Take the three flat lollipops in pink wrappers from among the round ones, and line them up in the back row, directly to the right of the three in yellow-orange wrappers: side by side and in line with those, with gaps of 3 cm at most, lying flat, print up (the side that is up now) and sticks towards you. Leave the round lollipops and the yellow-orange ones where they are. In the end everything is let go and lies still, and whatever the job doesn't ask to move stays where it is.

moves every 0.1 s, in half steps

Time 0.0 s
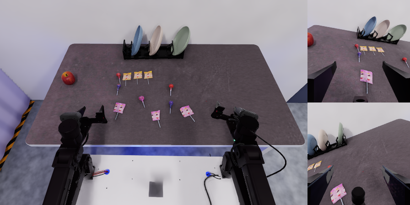C556 R578661359500525597593535491092 L429662357513522597597477492092

L508514506493502504460
L515526510486504508460
L525546517474506514460
L534558523469508519467
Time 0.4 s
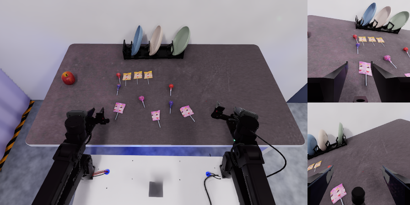C556 R578661359500525597593535491092 L432668358515533593598480491046

L545570529461510526480
L549576533457512528493
L543566533463510525500
L538556530467508521500
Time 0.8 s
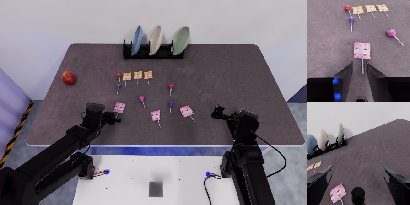C556 R578661359500525597593535491092 L443685363515564575599495485027

L527538524479506515500
L520526517486504511500
L508510511494502506500
L503500509
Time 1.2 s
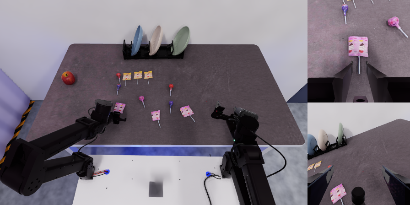C556 R578661359500525597593535491092 L446690366512572568599499483027

L500496506
L500496506
L501496504
L501496504
L500496503
hold
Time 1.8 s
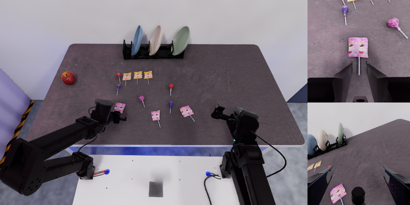C556 R578661359500525597593535491092 L446690366512572569599499483027

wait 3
L501508504
L501518507
L503526511
L501532510
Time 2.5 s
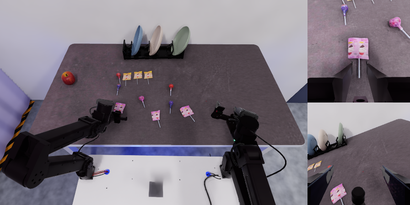C556 R578661359500525597593535491092 L447693368512572569599500483027

L501534510
L501536510
L503532506
L503526503
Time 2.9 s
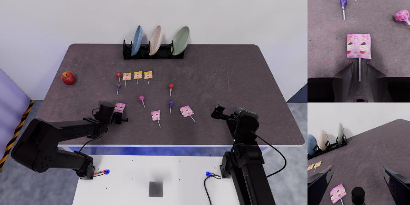C556 R578661359500525597593535491092 L447699370511572568599500484027

L503520500
L501518499
L500512494
L500508494
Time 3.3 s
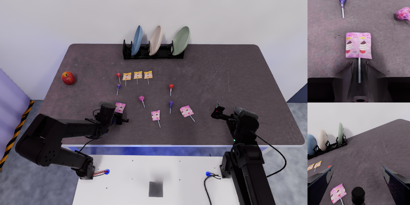C556 R578661359500525597593535491092 L447701370512572569599500484027

L500506494
L500506494
L500506494
L500506494
L499506496
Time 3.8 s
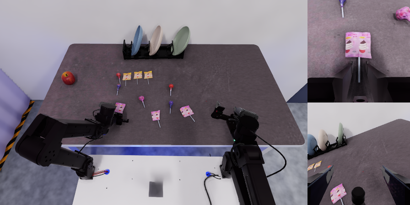C556 R578661359500525597593535491092 L447702370512572569599500483027

L500504497
hold
L500502497
hold
L500502497
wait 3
L499504499
L499508499
L499508499
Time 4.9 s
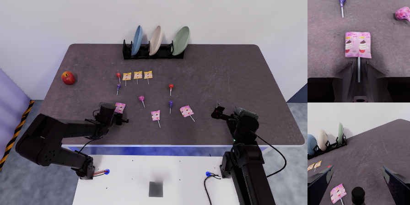C556 R578661359500525597593535491092 L447702370512571569599499483027

L500500500
L500500500500500500500
hold
hold
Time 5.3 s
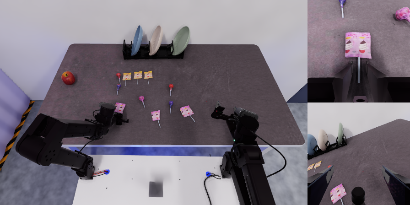C556 R578661359500525597593535491092 L447702370512571569599499483027

L500504500
L500506500
L500506500500500500473
L499506499499500501473
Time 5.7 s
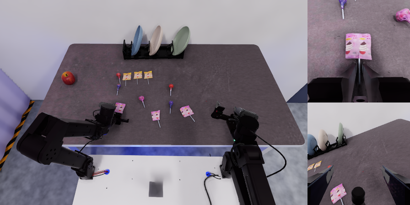C556 R578661359500525597593535491092 L447702371512570570599499484008

L499506496497500500487
L500506494
L500506494
L500506494
L500488494
L501470496
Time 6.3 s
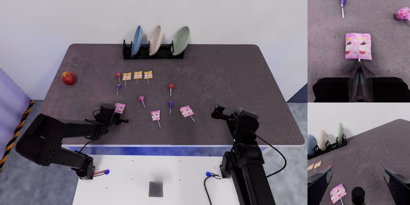C556 R578661359500525597593535491092 L447701370512572568599500483002

L500450500
L501430510
L501448513507498499498
L498476510
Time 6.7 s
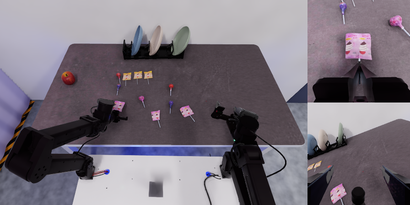C556 R578661359500525597593535491092 L447694369513573567598499482002

L500486511
L501482513507498499498
L500482514507498499498
L501482516507498499498
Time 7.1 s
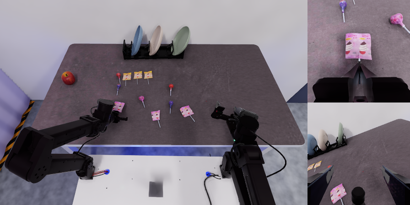C556 R578661359500525597593535491092 L447694369512573567598499482002

L503484514507498499498
L501488510507500499498
L500492506
hold
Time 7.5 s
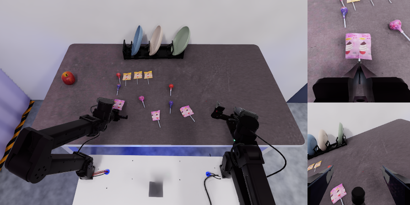C556 R578661359500525597593535491092 L447692370513571569599499483002

hold
hold
L510492510499500501498
L521484522
L540472544500496500498
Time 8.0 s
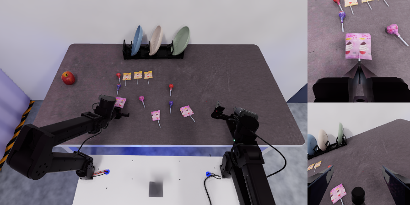C556 R578661359500525597593535491092 L450690374513571569598500482002

L550468557500494500498
L567472575499492499498
L576480587497492500498
L582492593497492500498
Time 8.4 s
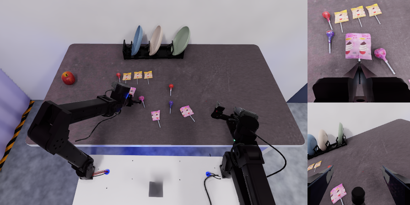C556 R578661359500525597593535491092 L464685389511571569599500485003

L581500592499490501498
L581506592499490501498
L581506592499490501498
L581506592497492500498
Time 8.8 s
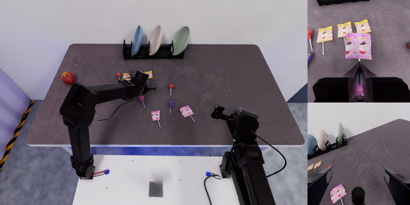C556 R578661359500525597593535491092 L482685409508571570599500489002

L581508592496492501498
L579516590496492501498
L577526585496492504498
L563538570496494504498
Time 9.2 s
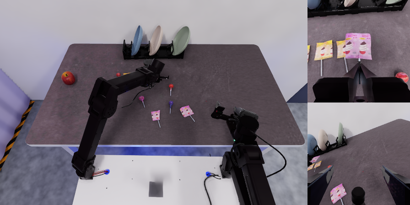C556 R578661359500525597593535491092 L499686428506571570600499492002

L552546556496494504498
L533542540496496504498
L521538524496496504498
L508524509
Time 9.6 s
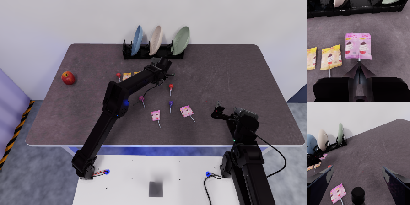C556 R578661359500525597593535491092 L506691436505572570600500494002

L500516500
L499510499
L499512499
L497514497
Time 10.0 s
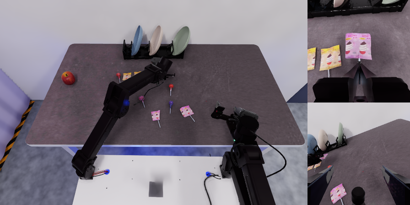C556 R578661359500525597593535491092 L506691436504572570600500494002

L497514497
L497512497
L499508499
hold
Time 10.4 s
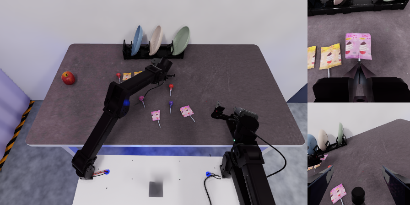C556 R578661359500525597593535491092 L505693436503572569600501495002

hold
hold
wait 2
L496510499500498500498
L492520497500494500498
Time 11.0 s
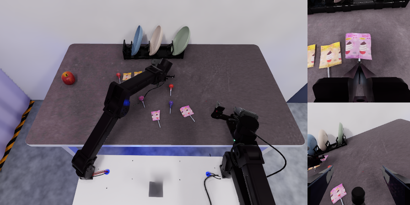C556 R578661359500525597593535491092 L505695435502573569600501496002

L490524498500490500498
L492522500501488499498
L497526497501492499498
L503526497
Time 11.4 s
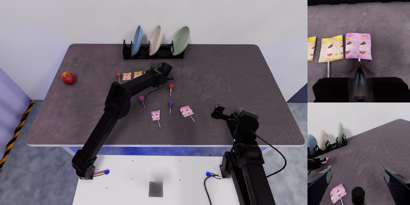C556 R578661359500525597593535491092 L504700434498573569600502501003

L507518499
L507512499
L506506500
L503506500
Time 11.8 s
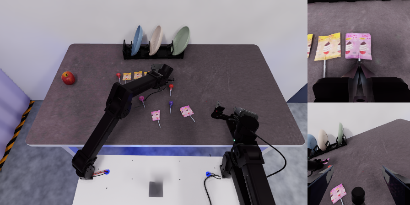C556 R578661359500525597593535491092 L504701434498572570600501502002

L501506499
L501504499
L501504499
L501506499
L501504499
L501504499
L501504499
L500504500
hold
hold
L499504499
hold
hold
L500504497
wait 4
L499502499499500501514
L500502497499500501511
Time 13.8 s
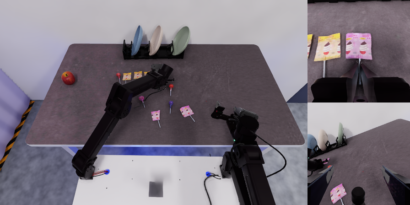C556 R578661359500525597593535491092 L504701435498572570600501502009

L500502497499500499507
L503502497
L506502497
L504502499
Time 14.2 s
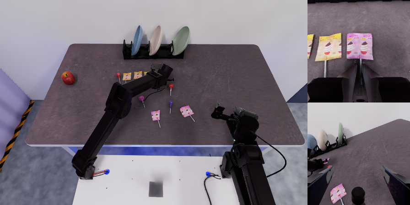C556 R578661359500525597593535491092 L504701435498572570600501503012

L503484497
L503466497
L496434493
L489400494504500501500
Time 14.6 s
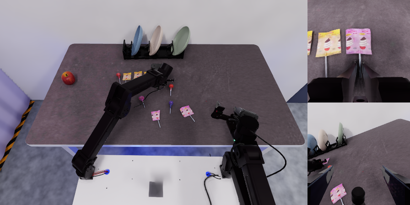C556 R578661359500525597593535491092 L504699431499576565600501500012

L462374484510502499513
L437368467513504499513
L417386455513506499508
L410404451513506499500
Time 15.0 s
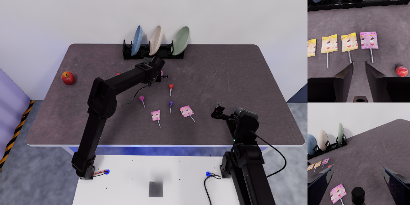C556 R578661359500525597593535491092 L492682421503577564600500495025

R487516501490490493460 L410412445513506499500
R473530504478480486460 L412410444514508497500
R456548506465466475460 L410408445514508497500
R446556508458458471467 L409410443514508500500
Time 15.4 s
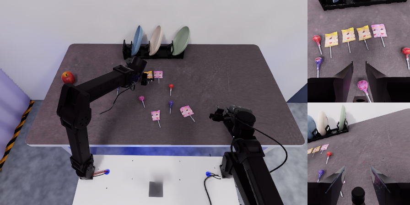C556 R575667360493538592596527496047 L478672408508577563599499489025

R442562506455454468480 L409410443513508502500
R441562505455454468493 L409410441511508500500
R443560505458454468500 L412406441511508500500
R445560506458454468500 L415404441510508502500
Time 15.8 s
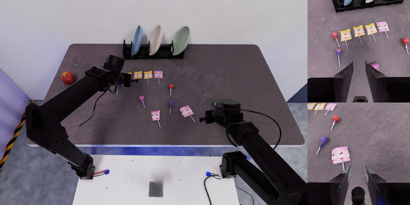C556 R562682361478571567597508523027 L459656393514576564598497482025

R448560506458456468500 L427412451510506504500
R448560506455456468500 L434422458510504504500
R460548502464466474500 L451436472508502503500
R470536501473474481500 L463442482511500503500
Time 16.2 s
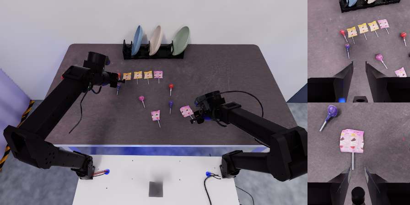C556 R553692362479589540589500546027 L449647384516577562598497478025

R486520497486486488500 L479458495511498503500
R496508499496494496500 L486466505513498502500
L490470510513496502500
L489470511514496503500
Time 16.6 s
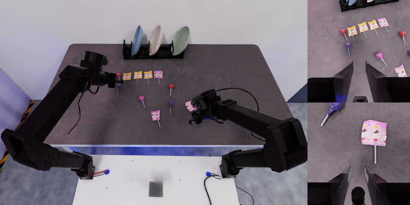C556 R552694362480591536587499550027 L448646383517577562597497477025

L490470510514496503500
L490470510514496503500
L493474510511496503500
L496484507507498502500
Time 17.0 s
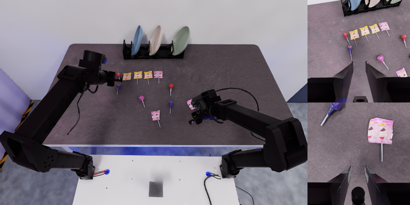C556 R552694362480591536587499550027 L447643384515574565598499478025

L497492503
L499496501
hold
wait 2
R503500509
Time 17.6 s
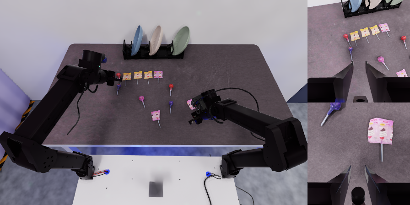C556 R552694362480591536587499550027 L447642384515574566598499478025

R508502517
R514504526
R515504530
R518504538
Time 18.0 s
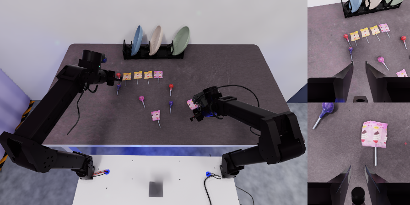C556 R555695367480591536587500549027 L447642384515573566598499478025

R519506543
R521510544
R521514541
R514524528
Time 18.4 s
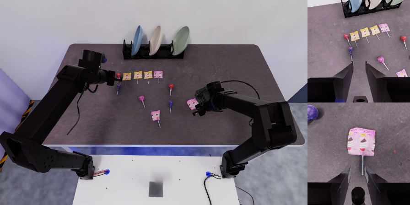C556 R559697375480591536587499549027 L447642384515573566598499478025

R507532516
R500532506
R499532499
R499524499
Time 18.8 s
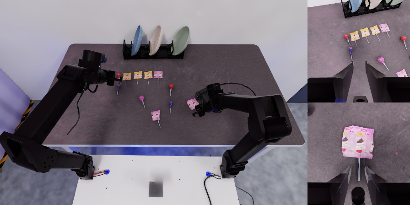C556 R560702377480591536587499550027 L447642384515573566598499478025

R499520499
R499512499
R502510493
R503512489494502497500
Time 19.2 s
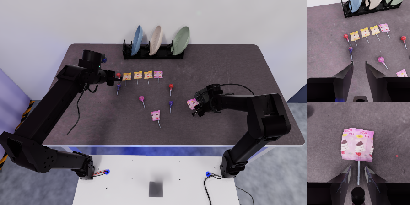C556 R559703378479590538587499550027 L447642384515573566598499478025

R503512489494502497500
R503512489
R503510489
R503510489
R503510489
R503508489
R503504489
R503506489494502500473
R503504489494500500473
R506504492496502499487
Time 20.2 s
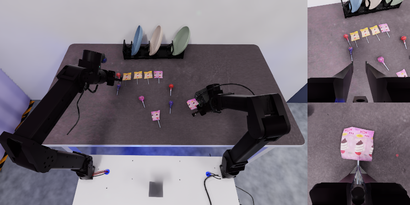C556 R559703378480591537587499550002 L447642384515573566598499478025

R502506490
R502504490
R503504492
R502486493
R503468494
R500448500
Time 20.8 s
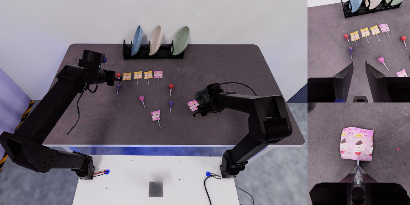C556 R560701375481592533587501549002 L447642384515573566598499478025

R496432513507500502499
R497452511506500500499
R497478508
R497490508
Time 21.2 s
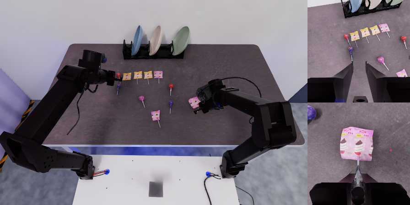C556 R560695375481593533587500549002 L447642384515573566598499478025

R496490513506500503499
R494490514506500503499
R496488515507500502499
R496490513506498503499
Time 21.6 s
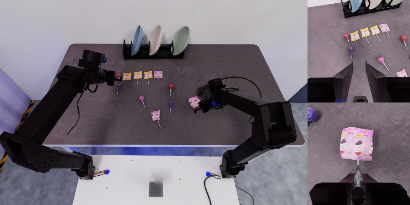C556 R560694376481592534587500549002 L447642384515573566598499478025

R497494508
R497496503
hold
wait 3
R493490513500504500499
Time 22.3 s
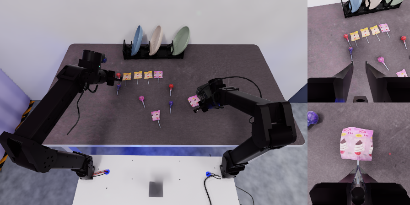C556 R559693376480591535587500550002 L447642384515573566598499478025

R487482524500506500499
R475472543500512500499
R467472555497518497499
R455478577497524497499
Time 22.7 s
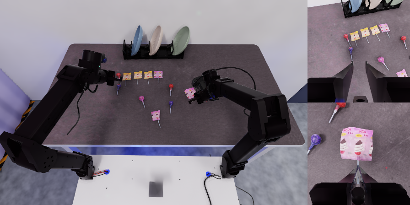C556 R553687387482591538590499544002 L447642384515573566598499478025

R449488591496528499499
R445500598496530499499
R445506598496530499499
R446508600496530499499
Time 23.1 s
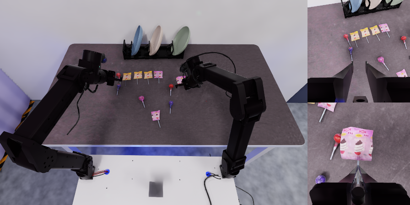C556 R542685405486591540595500532002 L447642384515573566598499478025

R448508601497530497499
R449516597497530497499
R449524591494530497499
R461536574493524496499
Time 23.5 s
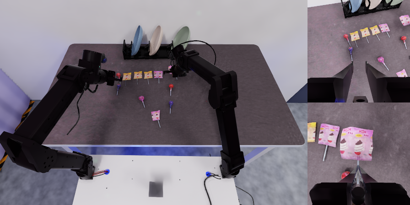C556 R529686429493590542599501514002 L447642384515573566598499478025

R471546556493516496499
R484544535494510494499
R493538521494506494499
R498524507497504494499
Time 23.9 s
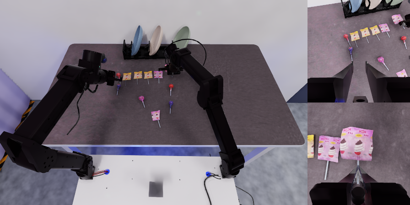C556 R524692436495591541599501510002 L447642384515573566598499478025

R504518499499504496499
R506514497
R506506500
R504502501
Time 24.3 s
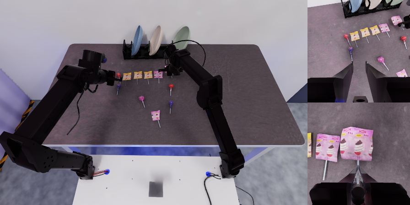C556 R524693436496591540600500510002 L447642384515573566598499478025

R504502501
R503504500
R501504499
R501504499
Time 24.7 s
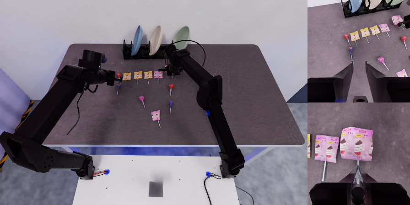C556 R525693436497591541600499508002 L447642384515573566598499478025

R501504499
R501504499
R501504499
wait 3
R500512500
R499522499
R497526500
R496524501
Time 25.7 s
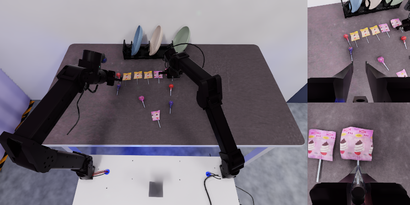C556 R525699435498592539600498508002 L447642384515573566598499478025

R494518500
R496512499
R494504500
R494500500
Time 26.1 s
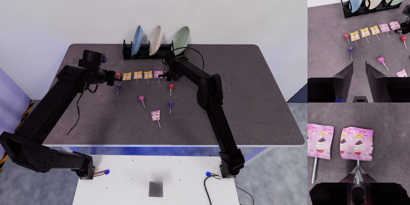C556 R525703434498592540600499508002 L447642384515573566598499478025

R494500500
R496498501
R497498500
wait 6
R497498500499498501514
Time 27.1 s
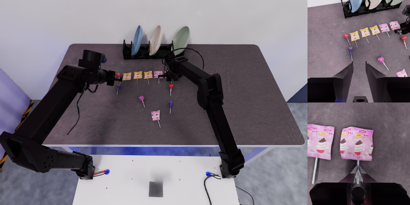C556 R525703434498591541600499508004 L447642384515573566598499478025

R497498500499500501512
R500498500500500500508
hold
hold
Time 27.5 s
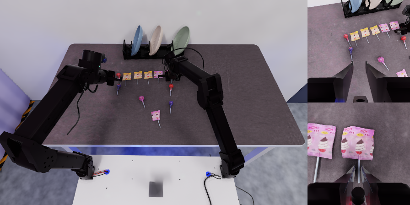C556 R524703434497592540600500509013 L447642384515573566598499478025

hold
R501480501
R500460500
R497428486
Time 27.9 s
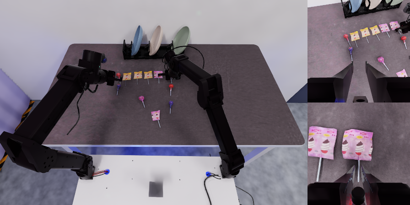C556 R524700434497591540600499508013 L447642384515573566598499478025

R493406470499498499500
R481422426497494500513
R473452386496492499513
R464484368494490500507
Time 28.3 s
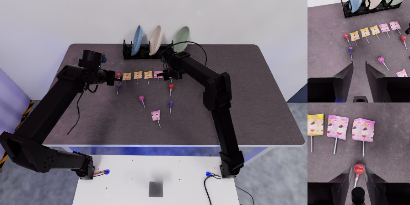C556 R521686418497593537599498513025 L447642384515573566598499478025

R462494369499492501500
R465494372499492501500
R467492374499494501500
R465494372499494501500
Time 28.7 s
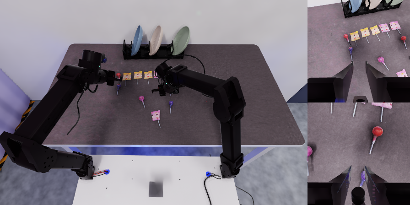C556 R514686391494594534598498521025 L447642384515573566598499478025

R469500371499494501500
R471512372499494501500
R471522375499494501500
R473528392499496501500
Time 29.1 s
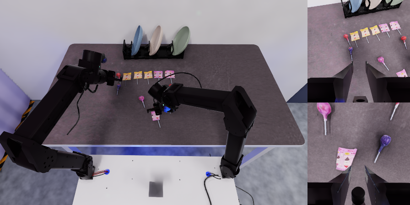C556 R508690365492595532596499528025 L447642384515573566598499478025

R477528408499498501500
R485520436
R491514456
R496504482
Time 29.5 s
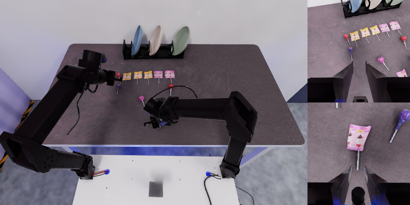C556 R505694353492595531596499529025 L447642384515573566598499478025

R501498496
R504496501
R504496501
R504496501
R504496501
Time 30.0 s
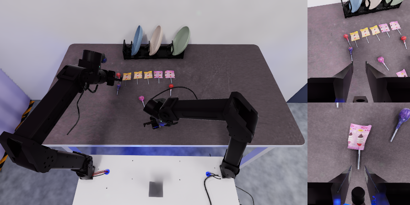C556 R504694353491595531596499528025 L447642384515573566598499478025

R504498501
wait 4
R500508503
R496514507500502500500
R493522513500504500500
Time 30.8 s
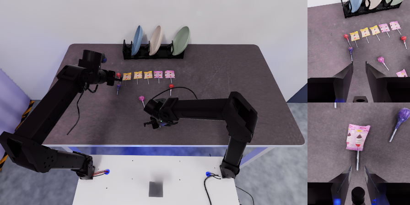C556 R505695354492595532596499527025 L447642384515573566598499478025

R490528515
R490528515501504501500
R488528514
R491526511
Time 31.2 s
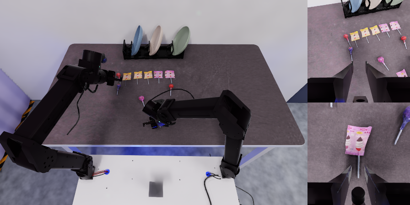C556 R504700356493594532597499525025 L447642384515573566598499478025

R496524507
R496518504
R496516501
R497510500500500500475
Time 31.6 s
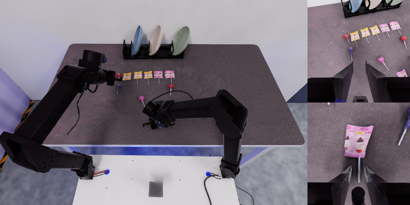C556 R503703357492594532597499524019 L447642384515573566598499478025

R497506500500500500475
R501508499499500499488
R500506497
R500506497
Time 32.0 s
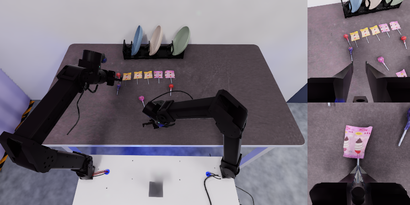C556 R503703357493594533597499524002 L447642384515573566598499478025

R500508497
R500490497
R499470499
R499450499
R494434500
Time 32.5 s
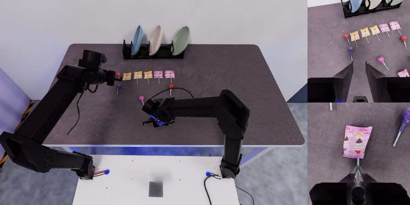C556 R503697357494594532597498524002 L447642384515573566598499478025

R499456499
R500482497
R499496496
R496496499
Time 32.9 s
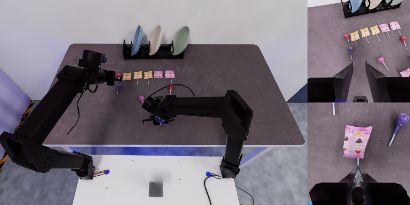C556 R504694357494595532597498524002 L447642384515573566598499478025

R496496499
R496496499
R496496499
R497496500
R499496501
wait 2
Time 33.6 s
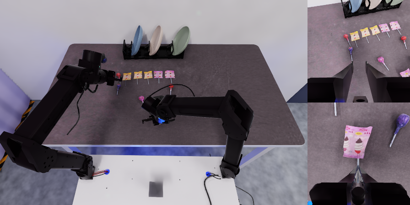C556 R503694357493595532597499524002 L447642384515573566598499478025

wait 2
R508492514
R514482528
R527470554500502500499
R536466571
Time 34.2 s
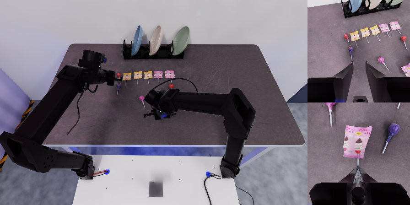C556 R505690362493595532597500523002 L447642384515573566598499478025

R550474594
R556484607500498497499
R561498611
R559504613497498497499
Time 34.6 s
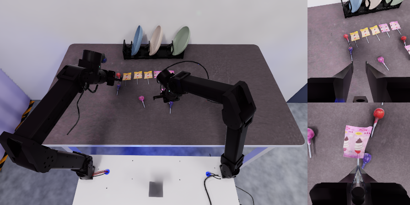C556 R518685386494594533598500519002 L447642384515573566598499478025

R556506613
R558508611499498499499
R558508611
R556508613499498499499
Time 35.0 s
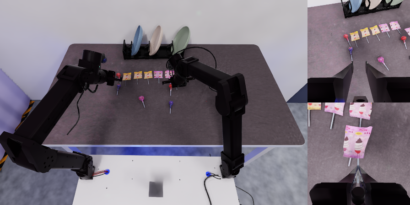C556 R528685406494594533598500518002 L447642384515573566598499478025

R555510611
R558514608496498499499
R548542590
R539570571496496499499
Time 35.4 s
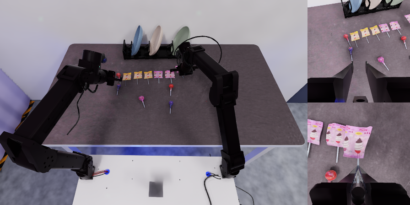C556 R541689430496594534599499516002 L447642384515573566598499478025

R521578541494496500499
R508570523
R498548513
R494536508
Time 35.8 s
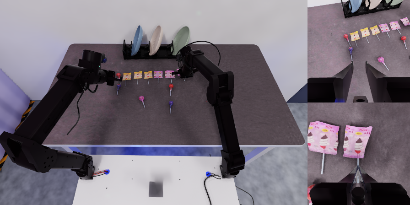C556 R543699434496595532599499517002 L447642384515573566598499478025

R494528503
R496524501
R497518500
R497516500
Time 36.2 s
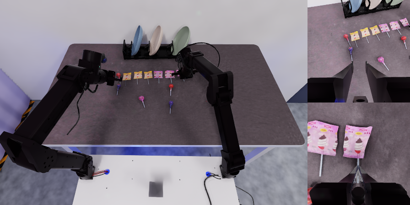C556 R543701435495595532599499517002 L447642384515573566598499478025

R496514499
R497514500
R497514500
R497514500
R497510500
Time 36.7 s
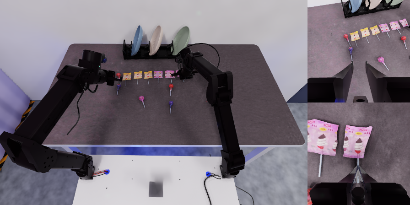C556 R543702435495595532599499517002 L447642385515573566598499478025

R499506499
hold
hold
hold
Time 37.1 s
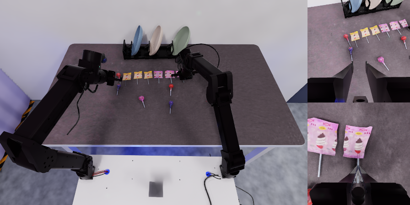C556 R543703434495595531598499517002 L447642385515573566598499478025

hold
R499500501500500500514
R499500501500500500512
R500498500500500500508
hold
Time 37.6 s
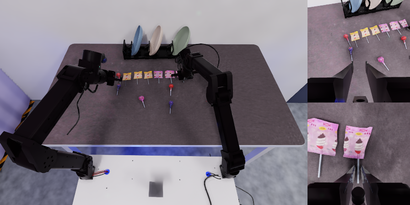C556 R543703435495595532598500517013 L447642385515573566598499478025

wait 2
R500486500
R500470500
R499448499
R500432494
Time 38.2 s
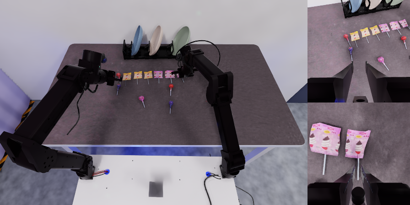C556 R543697435495595532598500518013 L447642385515573566598499478025

R500418475500500500537
R502412456500500500537
R502426448500500500523
R502446445500502500505
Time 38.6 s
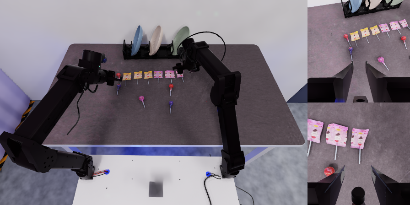C556 R542682429494594532598500519049 L447642385515573566598499478025

R503470458
R502476473
R503486489
R503492497
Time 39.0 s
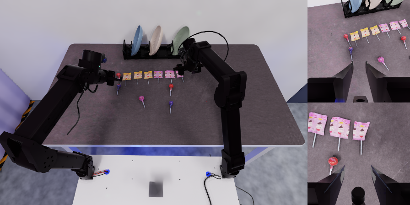C556 R542678422494595531598500519050 L447642385515573566598499478025

R501496501
R501496501
R501496501
R503496500
R503496500
R501496501
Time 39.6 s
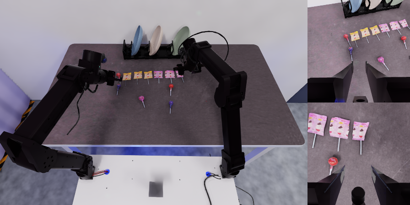C556 R543678422494595532598500518050 L447642385515573566598499478025

hold
hold
hold
hold
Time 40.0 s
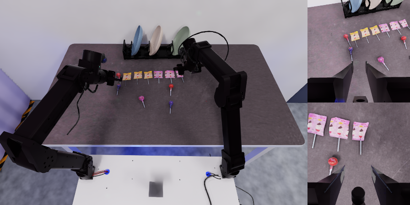C556 R543678422494595532598500518050 L447642385515573566598499478025

hold
hold
hold
hold
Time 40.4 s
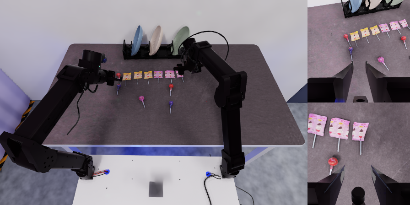C556 R543678422494595532598500518050 L447642385515573566598499478025

hold
hold
hold
hold
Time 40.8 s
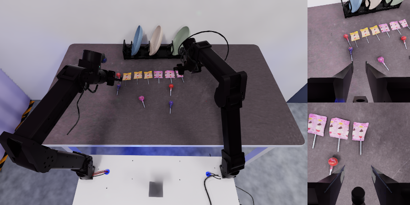C556 R543678422494595532598500518050 L447642385515573566598499478025

done
